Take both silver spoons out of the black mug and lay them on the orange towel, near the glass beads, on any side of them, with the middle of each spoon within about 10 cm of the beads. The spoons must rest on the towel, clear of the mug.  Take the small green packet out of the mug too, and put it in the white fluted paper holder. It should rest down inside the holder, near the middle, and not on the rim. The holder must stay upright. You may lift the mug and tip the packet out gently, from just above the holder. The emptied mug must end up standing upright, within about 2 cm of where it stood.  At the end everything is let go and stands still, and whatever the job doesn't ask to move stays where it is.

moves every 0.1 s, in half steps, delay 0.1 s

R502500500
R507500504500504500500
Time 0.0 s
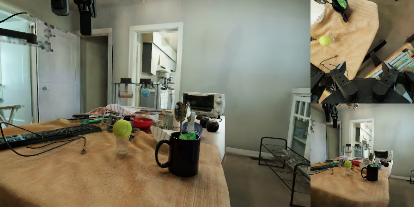C505 R464476324503600500502500400085

R515500508500510498500
R522502510500516498500
R530502514500522498500
R537504518500526498500
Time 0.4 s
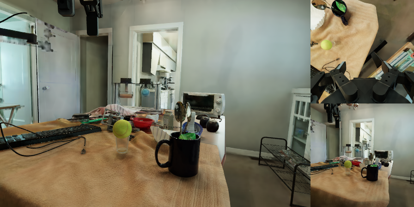C505 R467476325504600500495501400085

R542504523499530496500
R547506526500534494500
R552506532501538494500
R557510535503542495500
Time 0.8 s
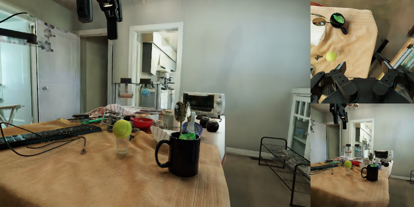C505 R475476329507600500475501403085

R562512539503544495500
R564516541504546493500
R567516546504548493500
R566520548506550491500
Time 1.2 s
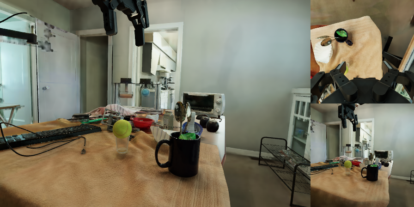C505 R487478336512599500449506414085

R567522552506552491500
R567528554508554492500
R568530557510554492500
R566534558510554492500
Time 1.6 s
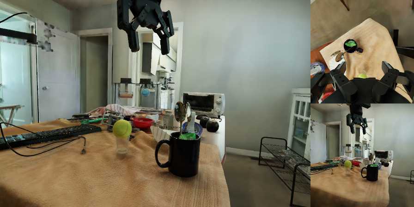C505 R499482346517599500424513436085

R563536559510554492500
R561538561512554493500
R559540560514554493500
R555542559514552493500
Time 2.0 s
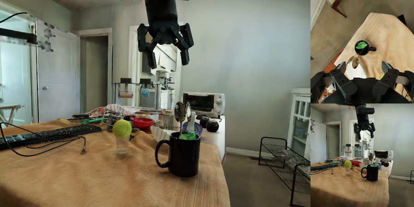C505 R511488356522597500408521467085

R551544558512550493500
R547546557512546493500
R542546556514544495500
R538544553514542495500
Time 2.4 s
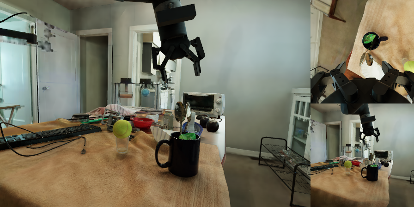C505 R521495367527596501404527499085

R533542550514540495500
R530542545512536495500
R525540541511532497500
R522536536509528498500
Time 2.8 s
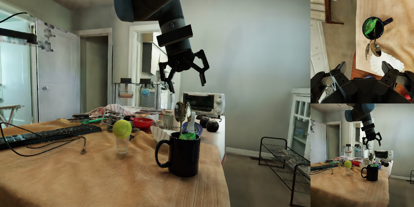C505 R528503376532595502409530528085

R517530531509524498500
R513526524507518498500
R508520518504514499500
R503514511502508500500
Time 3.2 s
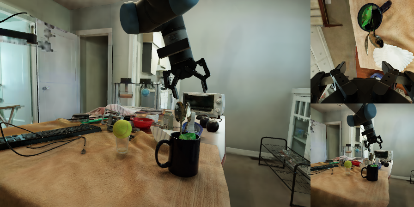C505 R531506380533594503413529540085

R500510506
R498508501
R498508501
R496506501
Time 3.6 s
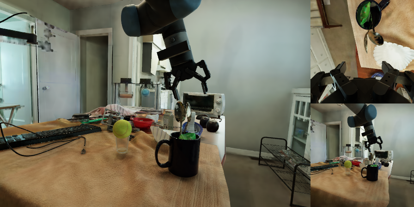C505 R531507382533594503414529542085

R496506501
R498506500
R498504500
hold
hold
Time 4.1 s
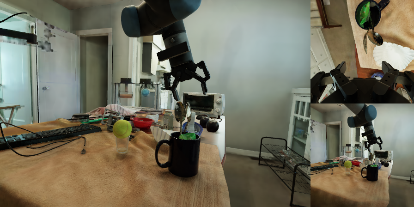C505 R531508382533594502414529542085

hold
hold
R498510491500502498460
R496520484500502498460
R495524480500504498460
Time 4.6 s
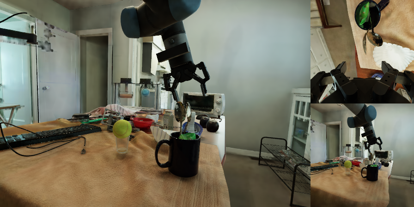C505 R531509381533594502414529543076

R498514485500504498460
R500512484500502498474
R501514480500500498484
R502518478
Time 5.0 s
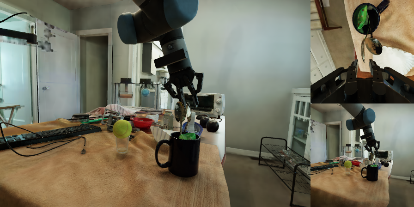C505 R530513378534594502415530544027

R502518478
R502518478
R502514482
R502504490500502498474
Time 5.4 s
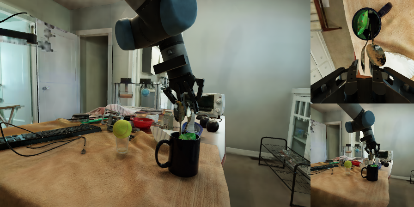C505 R529518375534594502415530544026

R503496497500502498474
R503496497500500500475
R502496499500500500491
R502496499500500500492
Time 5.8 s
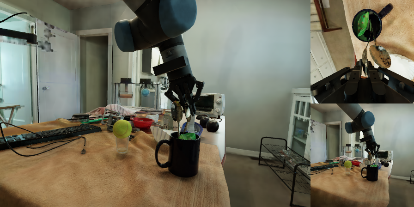C505 R530518374534594501415530544008

R502496499500500498492
R500496500
hold
hold
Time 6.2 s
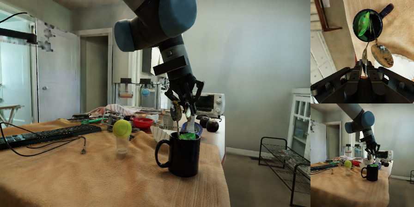C505 R530518374535594501415531544008

hold
R501488504
R501476511
R502468515
R502468517
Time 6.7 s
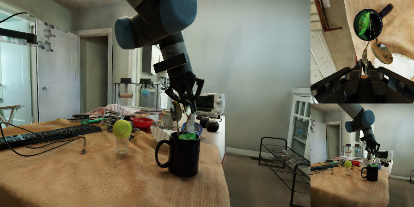C505 R530516374534594501415530544008

R502468517
R500466516
R501476513
R501476513
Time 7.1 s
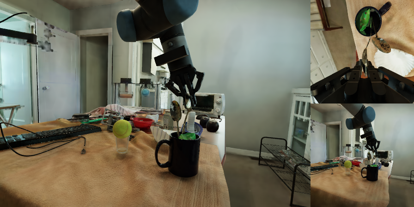C505 R530511377534594501415530544008

R500474515
R499468518
R499468518
R502466517
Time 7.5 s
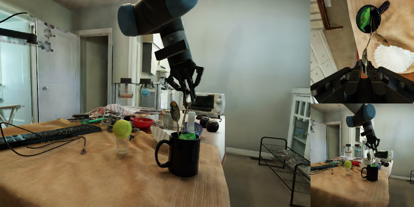C505 R530506379534594501415530544008

R502466517
R501476513
R501476513
R500474515
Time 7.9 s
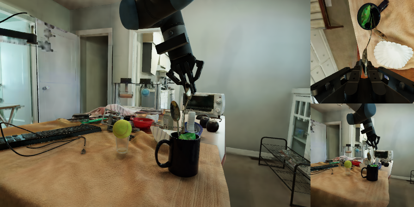C505 R530502381534594501415530544008

R501466519
R499466518
R500466516
R500468516
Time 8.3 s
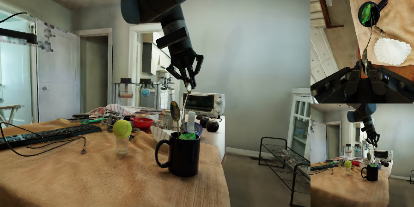C505 R531497384534594501415530544008

R501476513
R491484510503496513492
R482488508504492526492
R476486506505488536492
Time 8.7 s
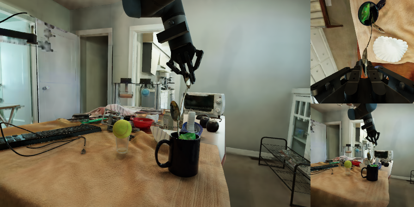C505 R530493385530595503414526543008

R476488506505486536492
R476488504507486537492
R476490504507486537492
R487496503504492524492
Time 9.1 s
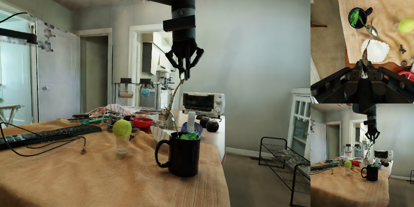C505 R524490386507599508407504536008

R497502503499496510492
R504506501
R504506501
R501506502
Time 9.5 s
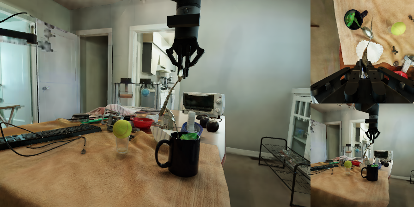C505 R523489386500600509406497533008

R501506502
R501504502
hold
hold
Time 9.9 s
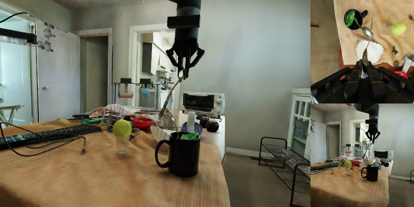C505 R524489387500600509406497533008

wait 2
R491494496506492510492
R481490493511484521492
R485490494510486519492
R495494497504494507492
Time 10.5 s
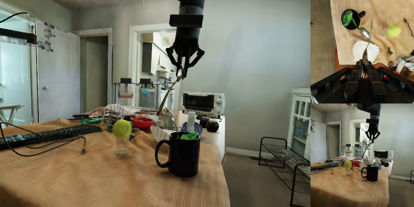C505 R522489386491599512405488527008

hold
hold
hold
hold
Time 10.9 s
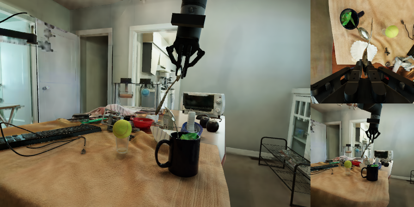C505 R521489386490599513404487526008

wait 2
R496502501498496500492
R483518508495486497492
R466542520489470493492
R447568530484452490492
R430586538478438488492
R414600540472426487492
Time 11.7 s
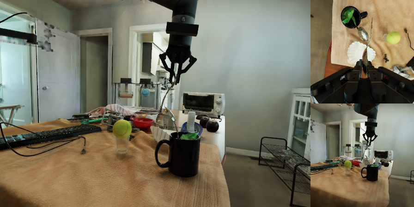C505 R515496389493600504400493506008

R401610541469416486492
R391612538465406485492
R384612534462402486492
R379606529458400485492
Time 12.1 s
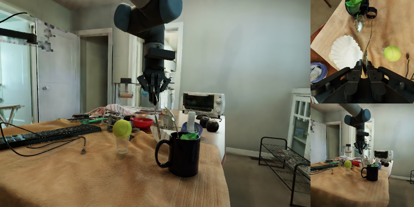C505 R497514396506598483411498454008

R379598521456400487492
R379588515456402487492
R384578510455406489492
R389566505455414489492
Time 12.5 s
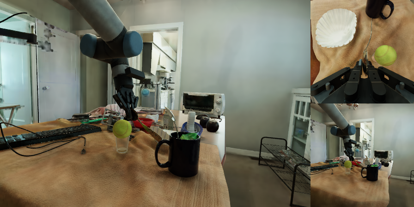C505 R476530400531590469454486412008

R401554500455422489492
R412542496462434488492
R427534494468444490492
R446524494475460492492
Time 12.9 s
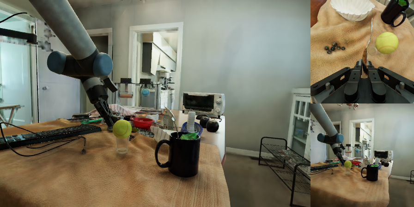C505 R459539400553578467496464407008

R466518496483474496492
R484512498492490498492
R494508499
R496506499
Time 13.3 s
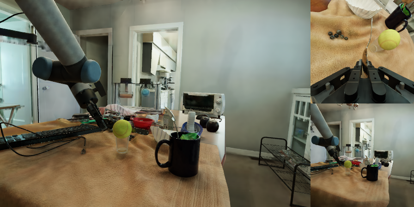C505 R453541400560574469509456411008

R496506499
R496506499
R498506500
R498504500
hold
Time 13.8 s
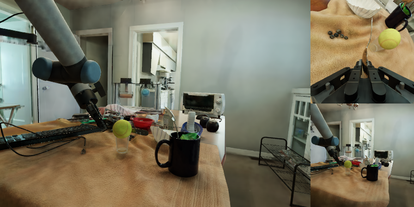C505 R453541400560574469509455411008

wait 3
R502512499
R504524499500498502492
R505532497
R507532498497498503492
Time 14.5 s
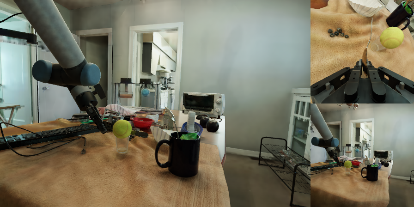C505 R453544400560574469509455411008

R507532498
R507526498
R504512499500502500516
R504504499500502500516
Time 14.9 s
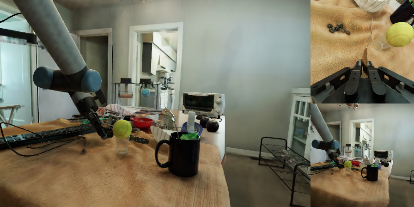C505 R454549399559574469511454412008

R504500499500500500516
R504500501500500500505
hold
hold
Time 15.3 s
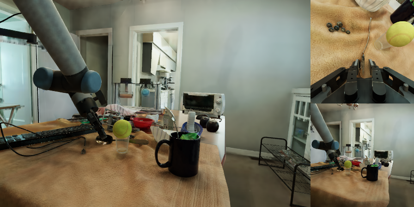C505 R454549399559574468510454412024

hold
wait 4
R498492510
R495484519
R493480527
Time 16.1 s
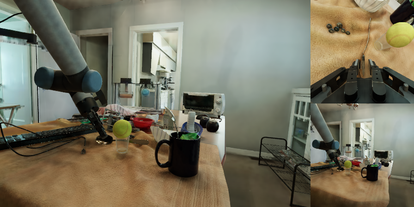C505 R454549400559574468510454412024

R493480527
R491482529
R490486522
R490488522504514499500
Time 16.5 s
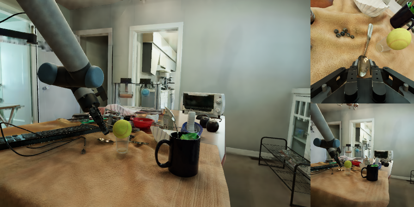C505 R453545405559574468510454412024

R490488522511528497500
R493492519509524496500
R494498509504510499500
R496502501
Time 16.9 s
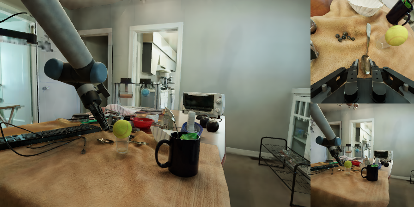C505 R453543408556575464498458409024

R496502501
hold
hold
R504498499504504499500
R524496496517516498500
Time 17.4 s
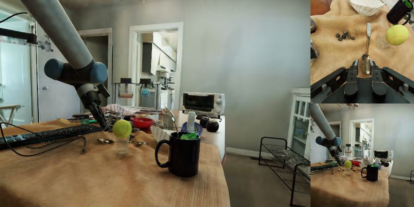C505 R452543408556575464498458409024

R550490490534532494500
R577480482553550493500
R597470475566562490500
R613458469579572489500
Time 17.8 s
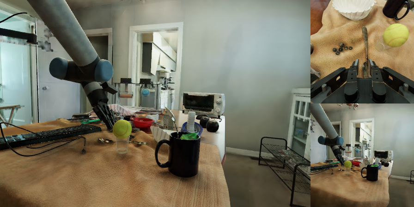C505 R462541406551581471476481405024

R625448462584578486500
R629436454590582486500
R629426446590582486500
R621420440588578487500
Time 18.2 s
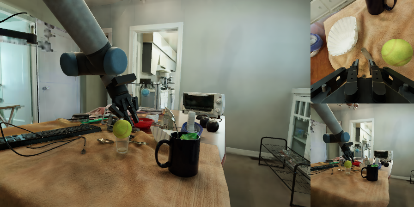C505 R484532399549587493434531431024

R611416435582570488500
R595418435573560488500
R577426439563550489500
R554440450548538491500
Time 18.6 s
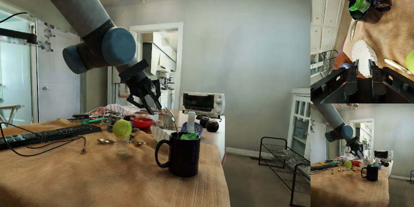C505 R504518388557581513420558488024

R531462467530522495500
R512480485513510497500
R503494495
R500496498
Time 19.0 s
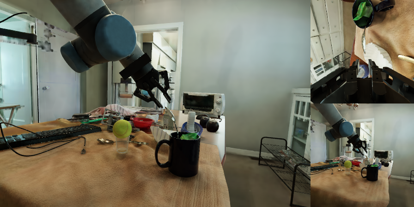C505 R509512383562576519421561509024

hold
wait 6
R505508489502502499500
R509514482503504497500
R513520474503504495500
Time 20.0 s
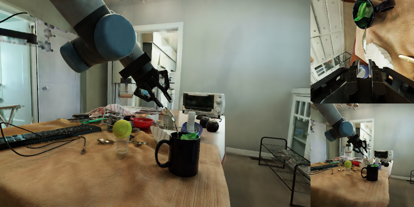C505 R510512382562576519422562510024

R512522476503504495500
R514526477
R514528479
R514528479
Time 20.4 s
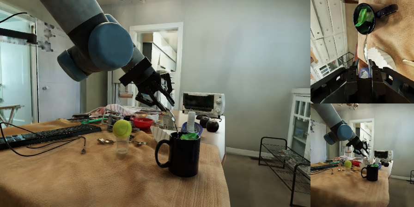C505 R512515378565573520424564514024

R514530479
R514530479
R510526484
R504516491500500502476
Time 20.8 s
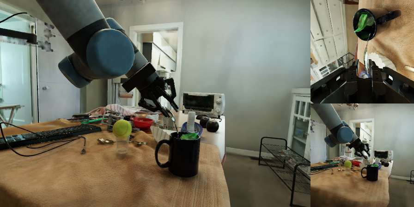C505 R515519374565573520424564514024

R500510498500500502476
R498508500500500502478
R498508500498500500491
R498508500498500500491
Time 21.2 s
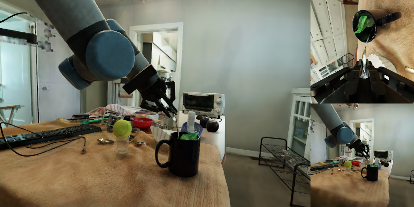C505 R515519374565573520424564514009

R498506500498500500491
R498506500
R498506500
R498504500
R499504498
R495494503
R492484508
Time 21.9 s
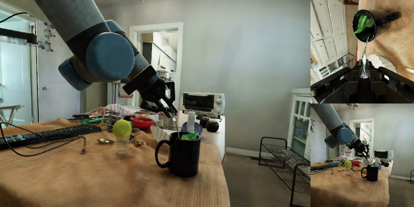C505 R515519374566573519424564514009

R491474512
R493468513
R492464515
R492462515
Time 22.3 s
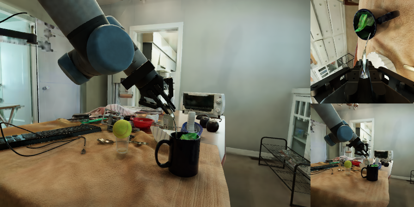C505 R514516375565574519424564513009

R495470513
R495468513
R494466515
R494458517
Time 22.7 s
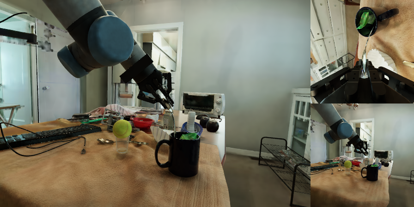C505 R512511377565574518424563513009

R494460517
R492460516
R492460516
R495466513
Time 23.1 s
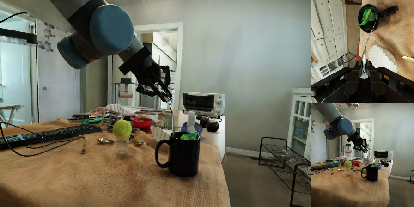C505 R511507379565574518424563513009

R495466513
R494464515
R492458516
R492460516
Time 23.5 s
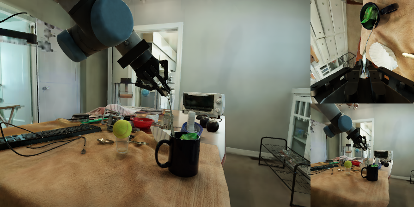C505 R510502381565574518424563513009

R492460516
R492460516
R495466513
R498468510495492497491
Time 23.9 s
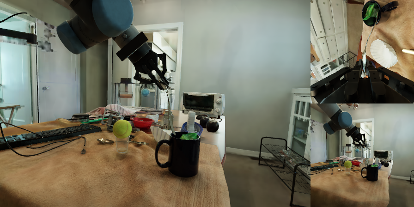C505 R508497383565574518424563513009

R500470506487484495491
R500466506479478493491
R500466506479478493491
R500474506487486495491
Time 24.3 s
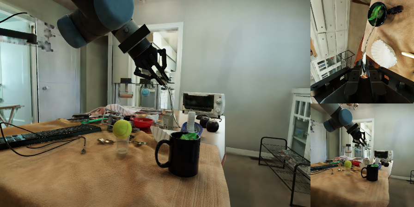C505 R508494384565574517425566500009

R501482504497494495491
R499488504
R499490504
R499492504
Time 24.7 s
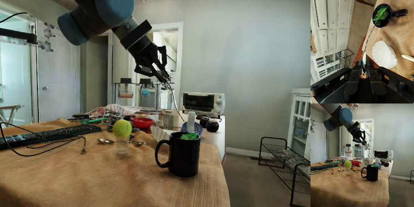C505 R508492384565574517426567494009

R500492502
R500494502
R500496502
hold
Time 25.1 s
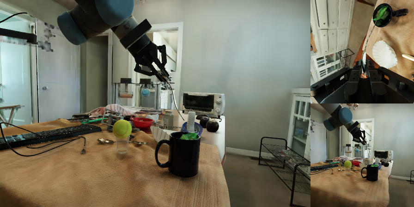C505 R508491384566573518426567494009

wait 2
R492508508493496502491
R470536529478484507491
R434576556456468511491
R397614579434450514491
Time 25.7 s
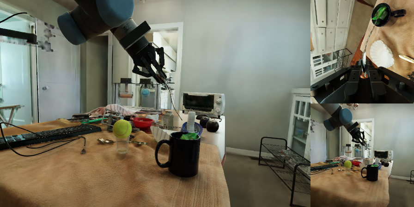C505 R505495388563576515425565484009

R362636587417436516491
R338648585407424518491
R321646572403416517491
R318636557403414515491
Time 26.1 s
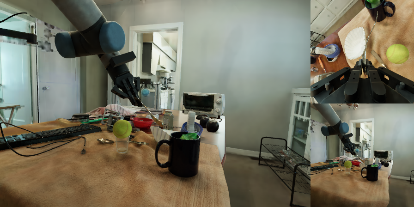C505 R480518403552585497439535429009

R325618538408418512491
R348598523419428508491
R382574511436442507491
R427548504460462504491
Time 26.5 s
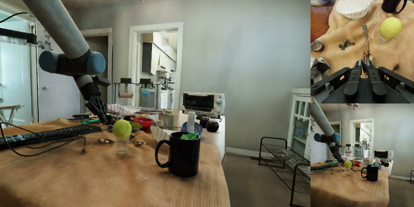C505 R449538410553581476482483403009

R467524500481484501491
R492510500494496500491
R500506500
R500506498
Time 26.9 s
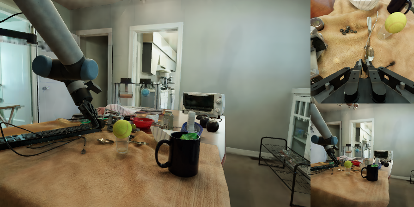C505 R443541410556578472494471405009

R500508498
R500508498
R500506498
hold
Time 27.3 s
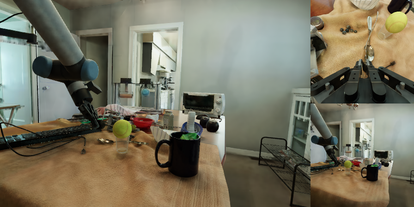C505 R443542410555578472494470405009

hold
R500514498500492506491
R500526498500484515491
R500526498500484515491
R502524500500484515491
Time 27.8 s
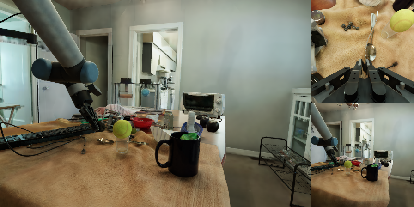C505 R443545410553581475501470405009

R502524500500482515491
R502524499500482515491
R502512499500492508516
R502502499500498502516
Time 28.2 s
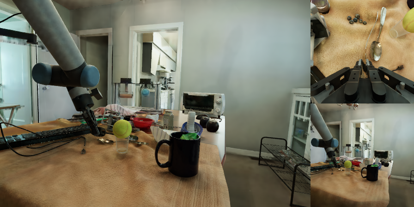C505 R443550410548586480514471405009

R502498499500500500516
R500498498500500500506
hold
hold
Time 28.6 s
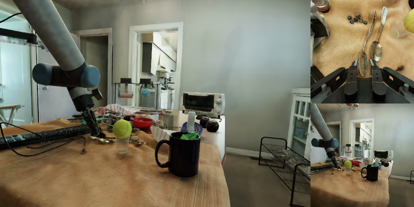C505 R443550410547586480514470406025

hold
hold
hold
hold
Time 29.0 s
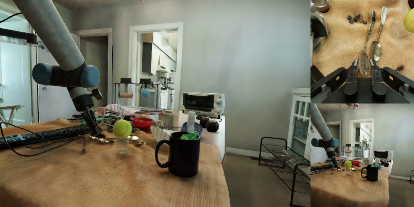C505 R443550410547586480514471405025

hold
R498492510
R496486517
R494480525
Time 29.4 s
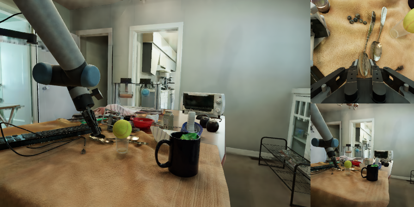C505 R443549411547586480514471405025

R493480527
R491480529
R492486523
R494486515498486510500
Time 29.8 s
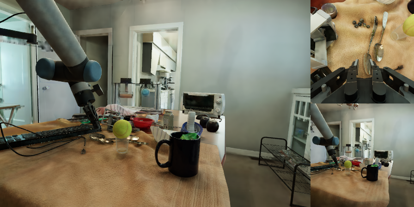C505 R442545415548586481514471405025

R497482512496474517500
R498474510496464526500
R500472508496466526500
R500472506496466526500
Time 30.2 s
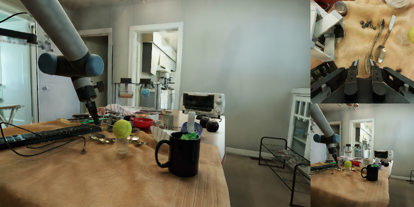C505 R441541417540590485532471410025

R500472506494466525500
R500480506496478516500
R501488504499490506500
R501496502
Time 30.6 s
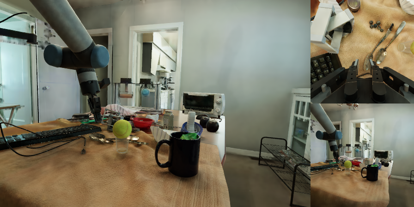C505 R441537418530595489551474418025

hold
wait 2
R516496496
R558490482498498501500
R619480456493498502500
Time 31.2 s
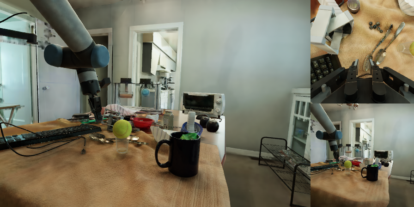C505 R443536418530595489551474418025

R674472423489496503500
R709466390486496505500
R724462359486494507500
R721460335485496509500
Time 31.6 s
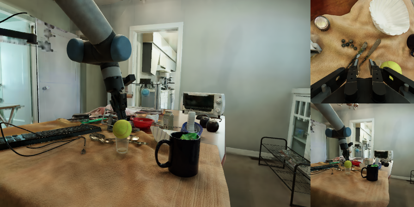C505 R475531403529594484553470421025

R705462319485494509500
R678464318487496509500
R640470329489496510500
R601476361492498508500
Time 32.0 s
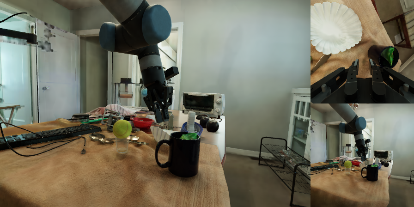C505 R511524372524594477558467425025

R560488408495498505500
R525496459
R503500488
R499502498
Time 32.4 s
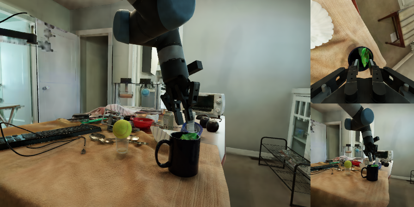C505 R522521357522594474559466427025

hold
hold
R499502498
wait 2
R503512497
R508524494
R510534492
R508532494498498501500
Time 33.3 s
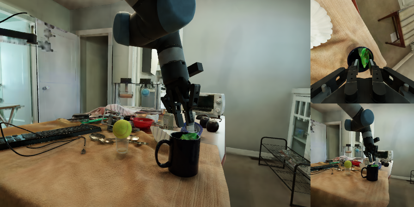C505 R522523356522594474559466427025

R506532493
R506534491
R508536492
R508536492
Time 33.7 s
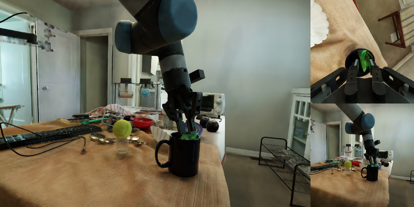C505 R524528355522594473560466428025

R506530493
R501520496500500500475
R500510498500500500475
R500506500500500500476
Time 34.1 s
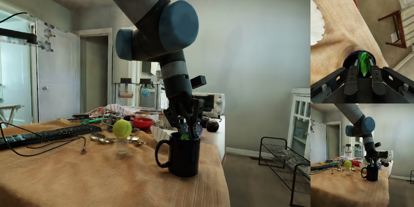C505 R524532354522594474560465428019

R500504500500500502485
R500504500500500502485
R500504500500500502485
R500504502
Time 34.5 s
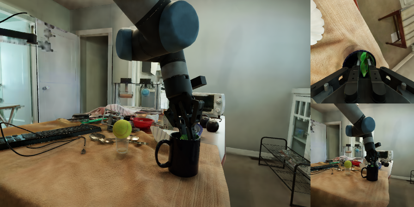C505 R524532353522594473560466428015

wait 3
R500488502
R498476501
R497466503
R499462504
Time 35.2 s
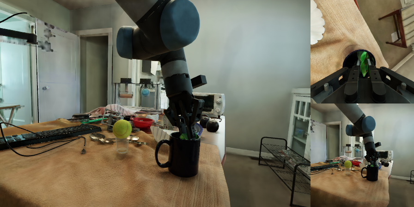C505 R524531353521594473560466428015

R501460504
R501464504
R501462504
R499460506
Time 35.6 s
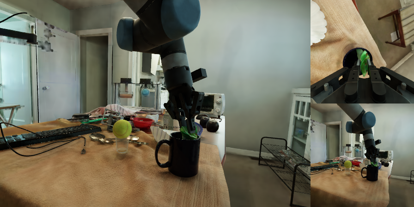C505 R524526354520594473560466428015

R499456506
R499456506
R501454504
R501460504
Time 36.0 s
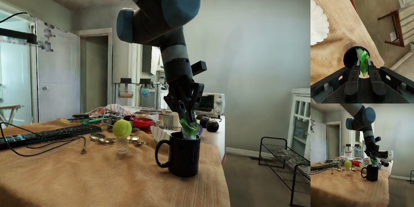C505 R523521354520594473560466428015

R501462504
R499460506
R499454506
R499454506
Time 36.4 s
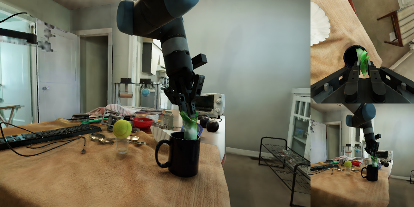C505 R523516354520594473560466428015

R499456504
R499462504
R507468506514500502490
R516474508527500507490
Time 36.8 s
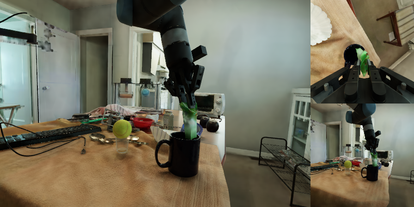C505 R523510355520594474561467428015

R523474508536500511490
R523474508534500513490
R523474508534500513490
R523474508534500513490
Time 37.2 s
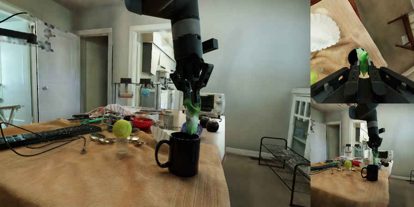C505 R526508356512599493562487423015

R523474506534500511490
R521474505534500511490
R522474503534502511490
R524474504534502513490
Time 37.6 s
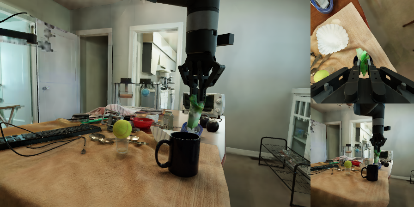C505 R530506358503599515562509422015

R516478502521500507490
R508486500508500502490
R502492499
R502492500
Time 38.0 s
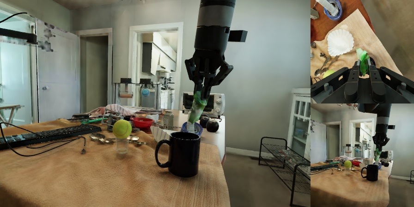C505 R532504358498597526561522424015

R502492500
R502494500
R502494500
R500496500
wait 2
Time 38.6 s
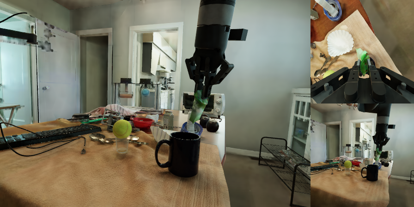C505 R532503358499597526561521424015

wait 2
R496514526505498505490
R484550589515492520490
R467594661527488540490
R449622702532486552490
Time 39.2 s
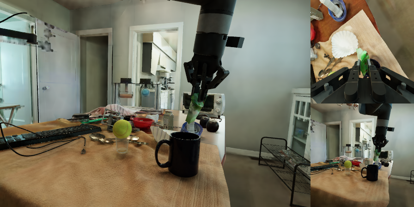C505 R531507368491595531561530427014

R439622691528488552490
R449590636519492538490
R474546563508496518490
R492516516
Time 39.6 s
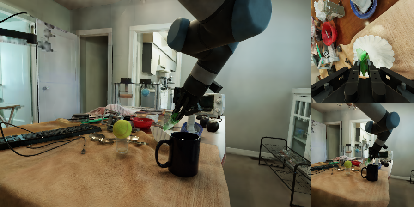C505 R521525398464582544554557438014

R500506500
R500506502
R500506500
R500506500
R500504500
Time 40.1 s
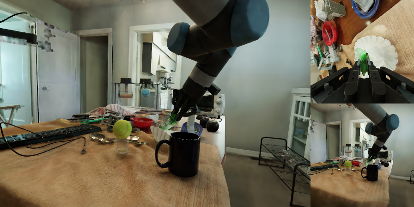C505 R521526399463582544554557438014

hold
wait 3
R500512500503500503490
R500524500505498505490
R499534498506498508490
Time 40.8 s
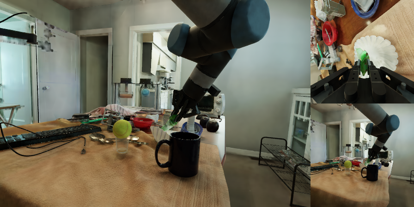C505 R521528399462581545553558439014

R499534498506498508490
R499534496507498506490
R499532496505496505490
R497522495503498505520
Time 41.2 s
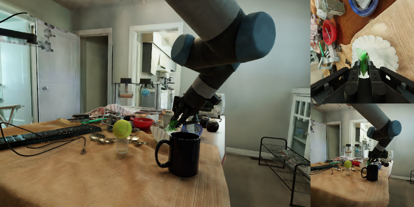C505 R521533399458578547552563442014

R499510498501500502520
R500502498500502500520
R501502496500500500510
R499502496
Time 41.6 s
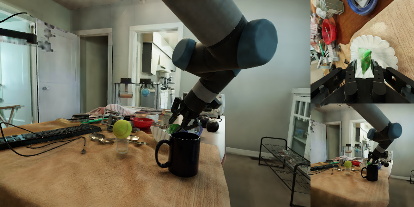C505 R520535399457577548551564443034

hold
hold
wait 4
R506490493
R511480488
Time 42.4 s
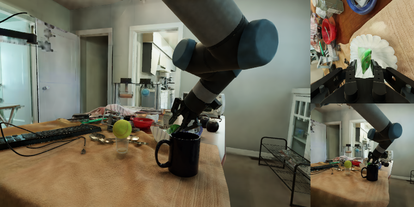C505 R520536398457576548551565443034

R514472485
R516470486
R516468486
R518466486
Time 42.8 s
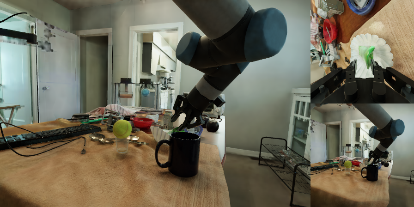C505 R522532395456576548551565443034

R518466486
R516470487
R512468493500500498540
R509464496500500498540
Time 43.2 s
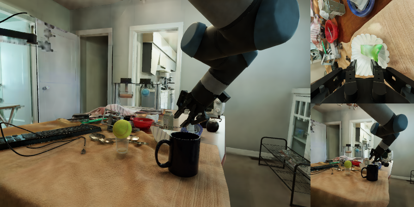C505 R525528393456576548551565443034

R509458496500500498540
R510458494500500498537
R509458496500500498524
R509458496500500498511
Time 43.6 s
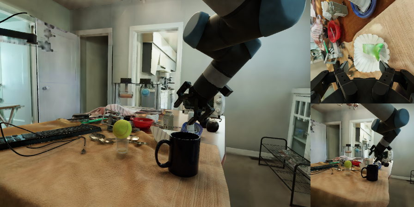C505 R526523392456576548550565443079

R509458496
R509458496
R507470498
R504480499
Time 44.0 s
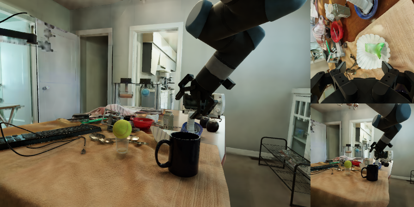C505 R527517391456576547550565443085

R504490501
R502490500
R502490500
R502492500
R502496500
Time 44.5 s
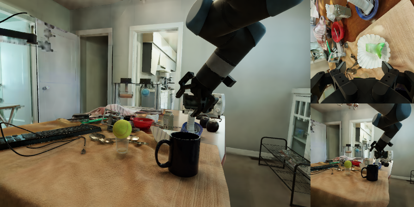C505 R527516391456576548551564443085

hold
hold
hold
hold
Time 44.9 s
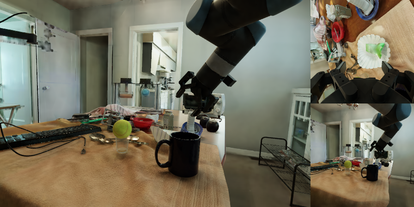C505 R527515391457576548551564443085

hold
hold
hold
hold
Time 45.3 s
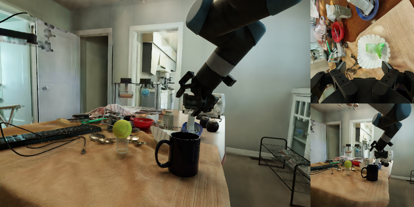C505 R527515391457577548551564443085

hold
hold
hold
hold
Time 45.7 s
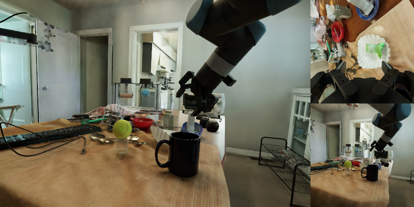C505 R527515391457577548551564443085

done
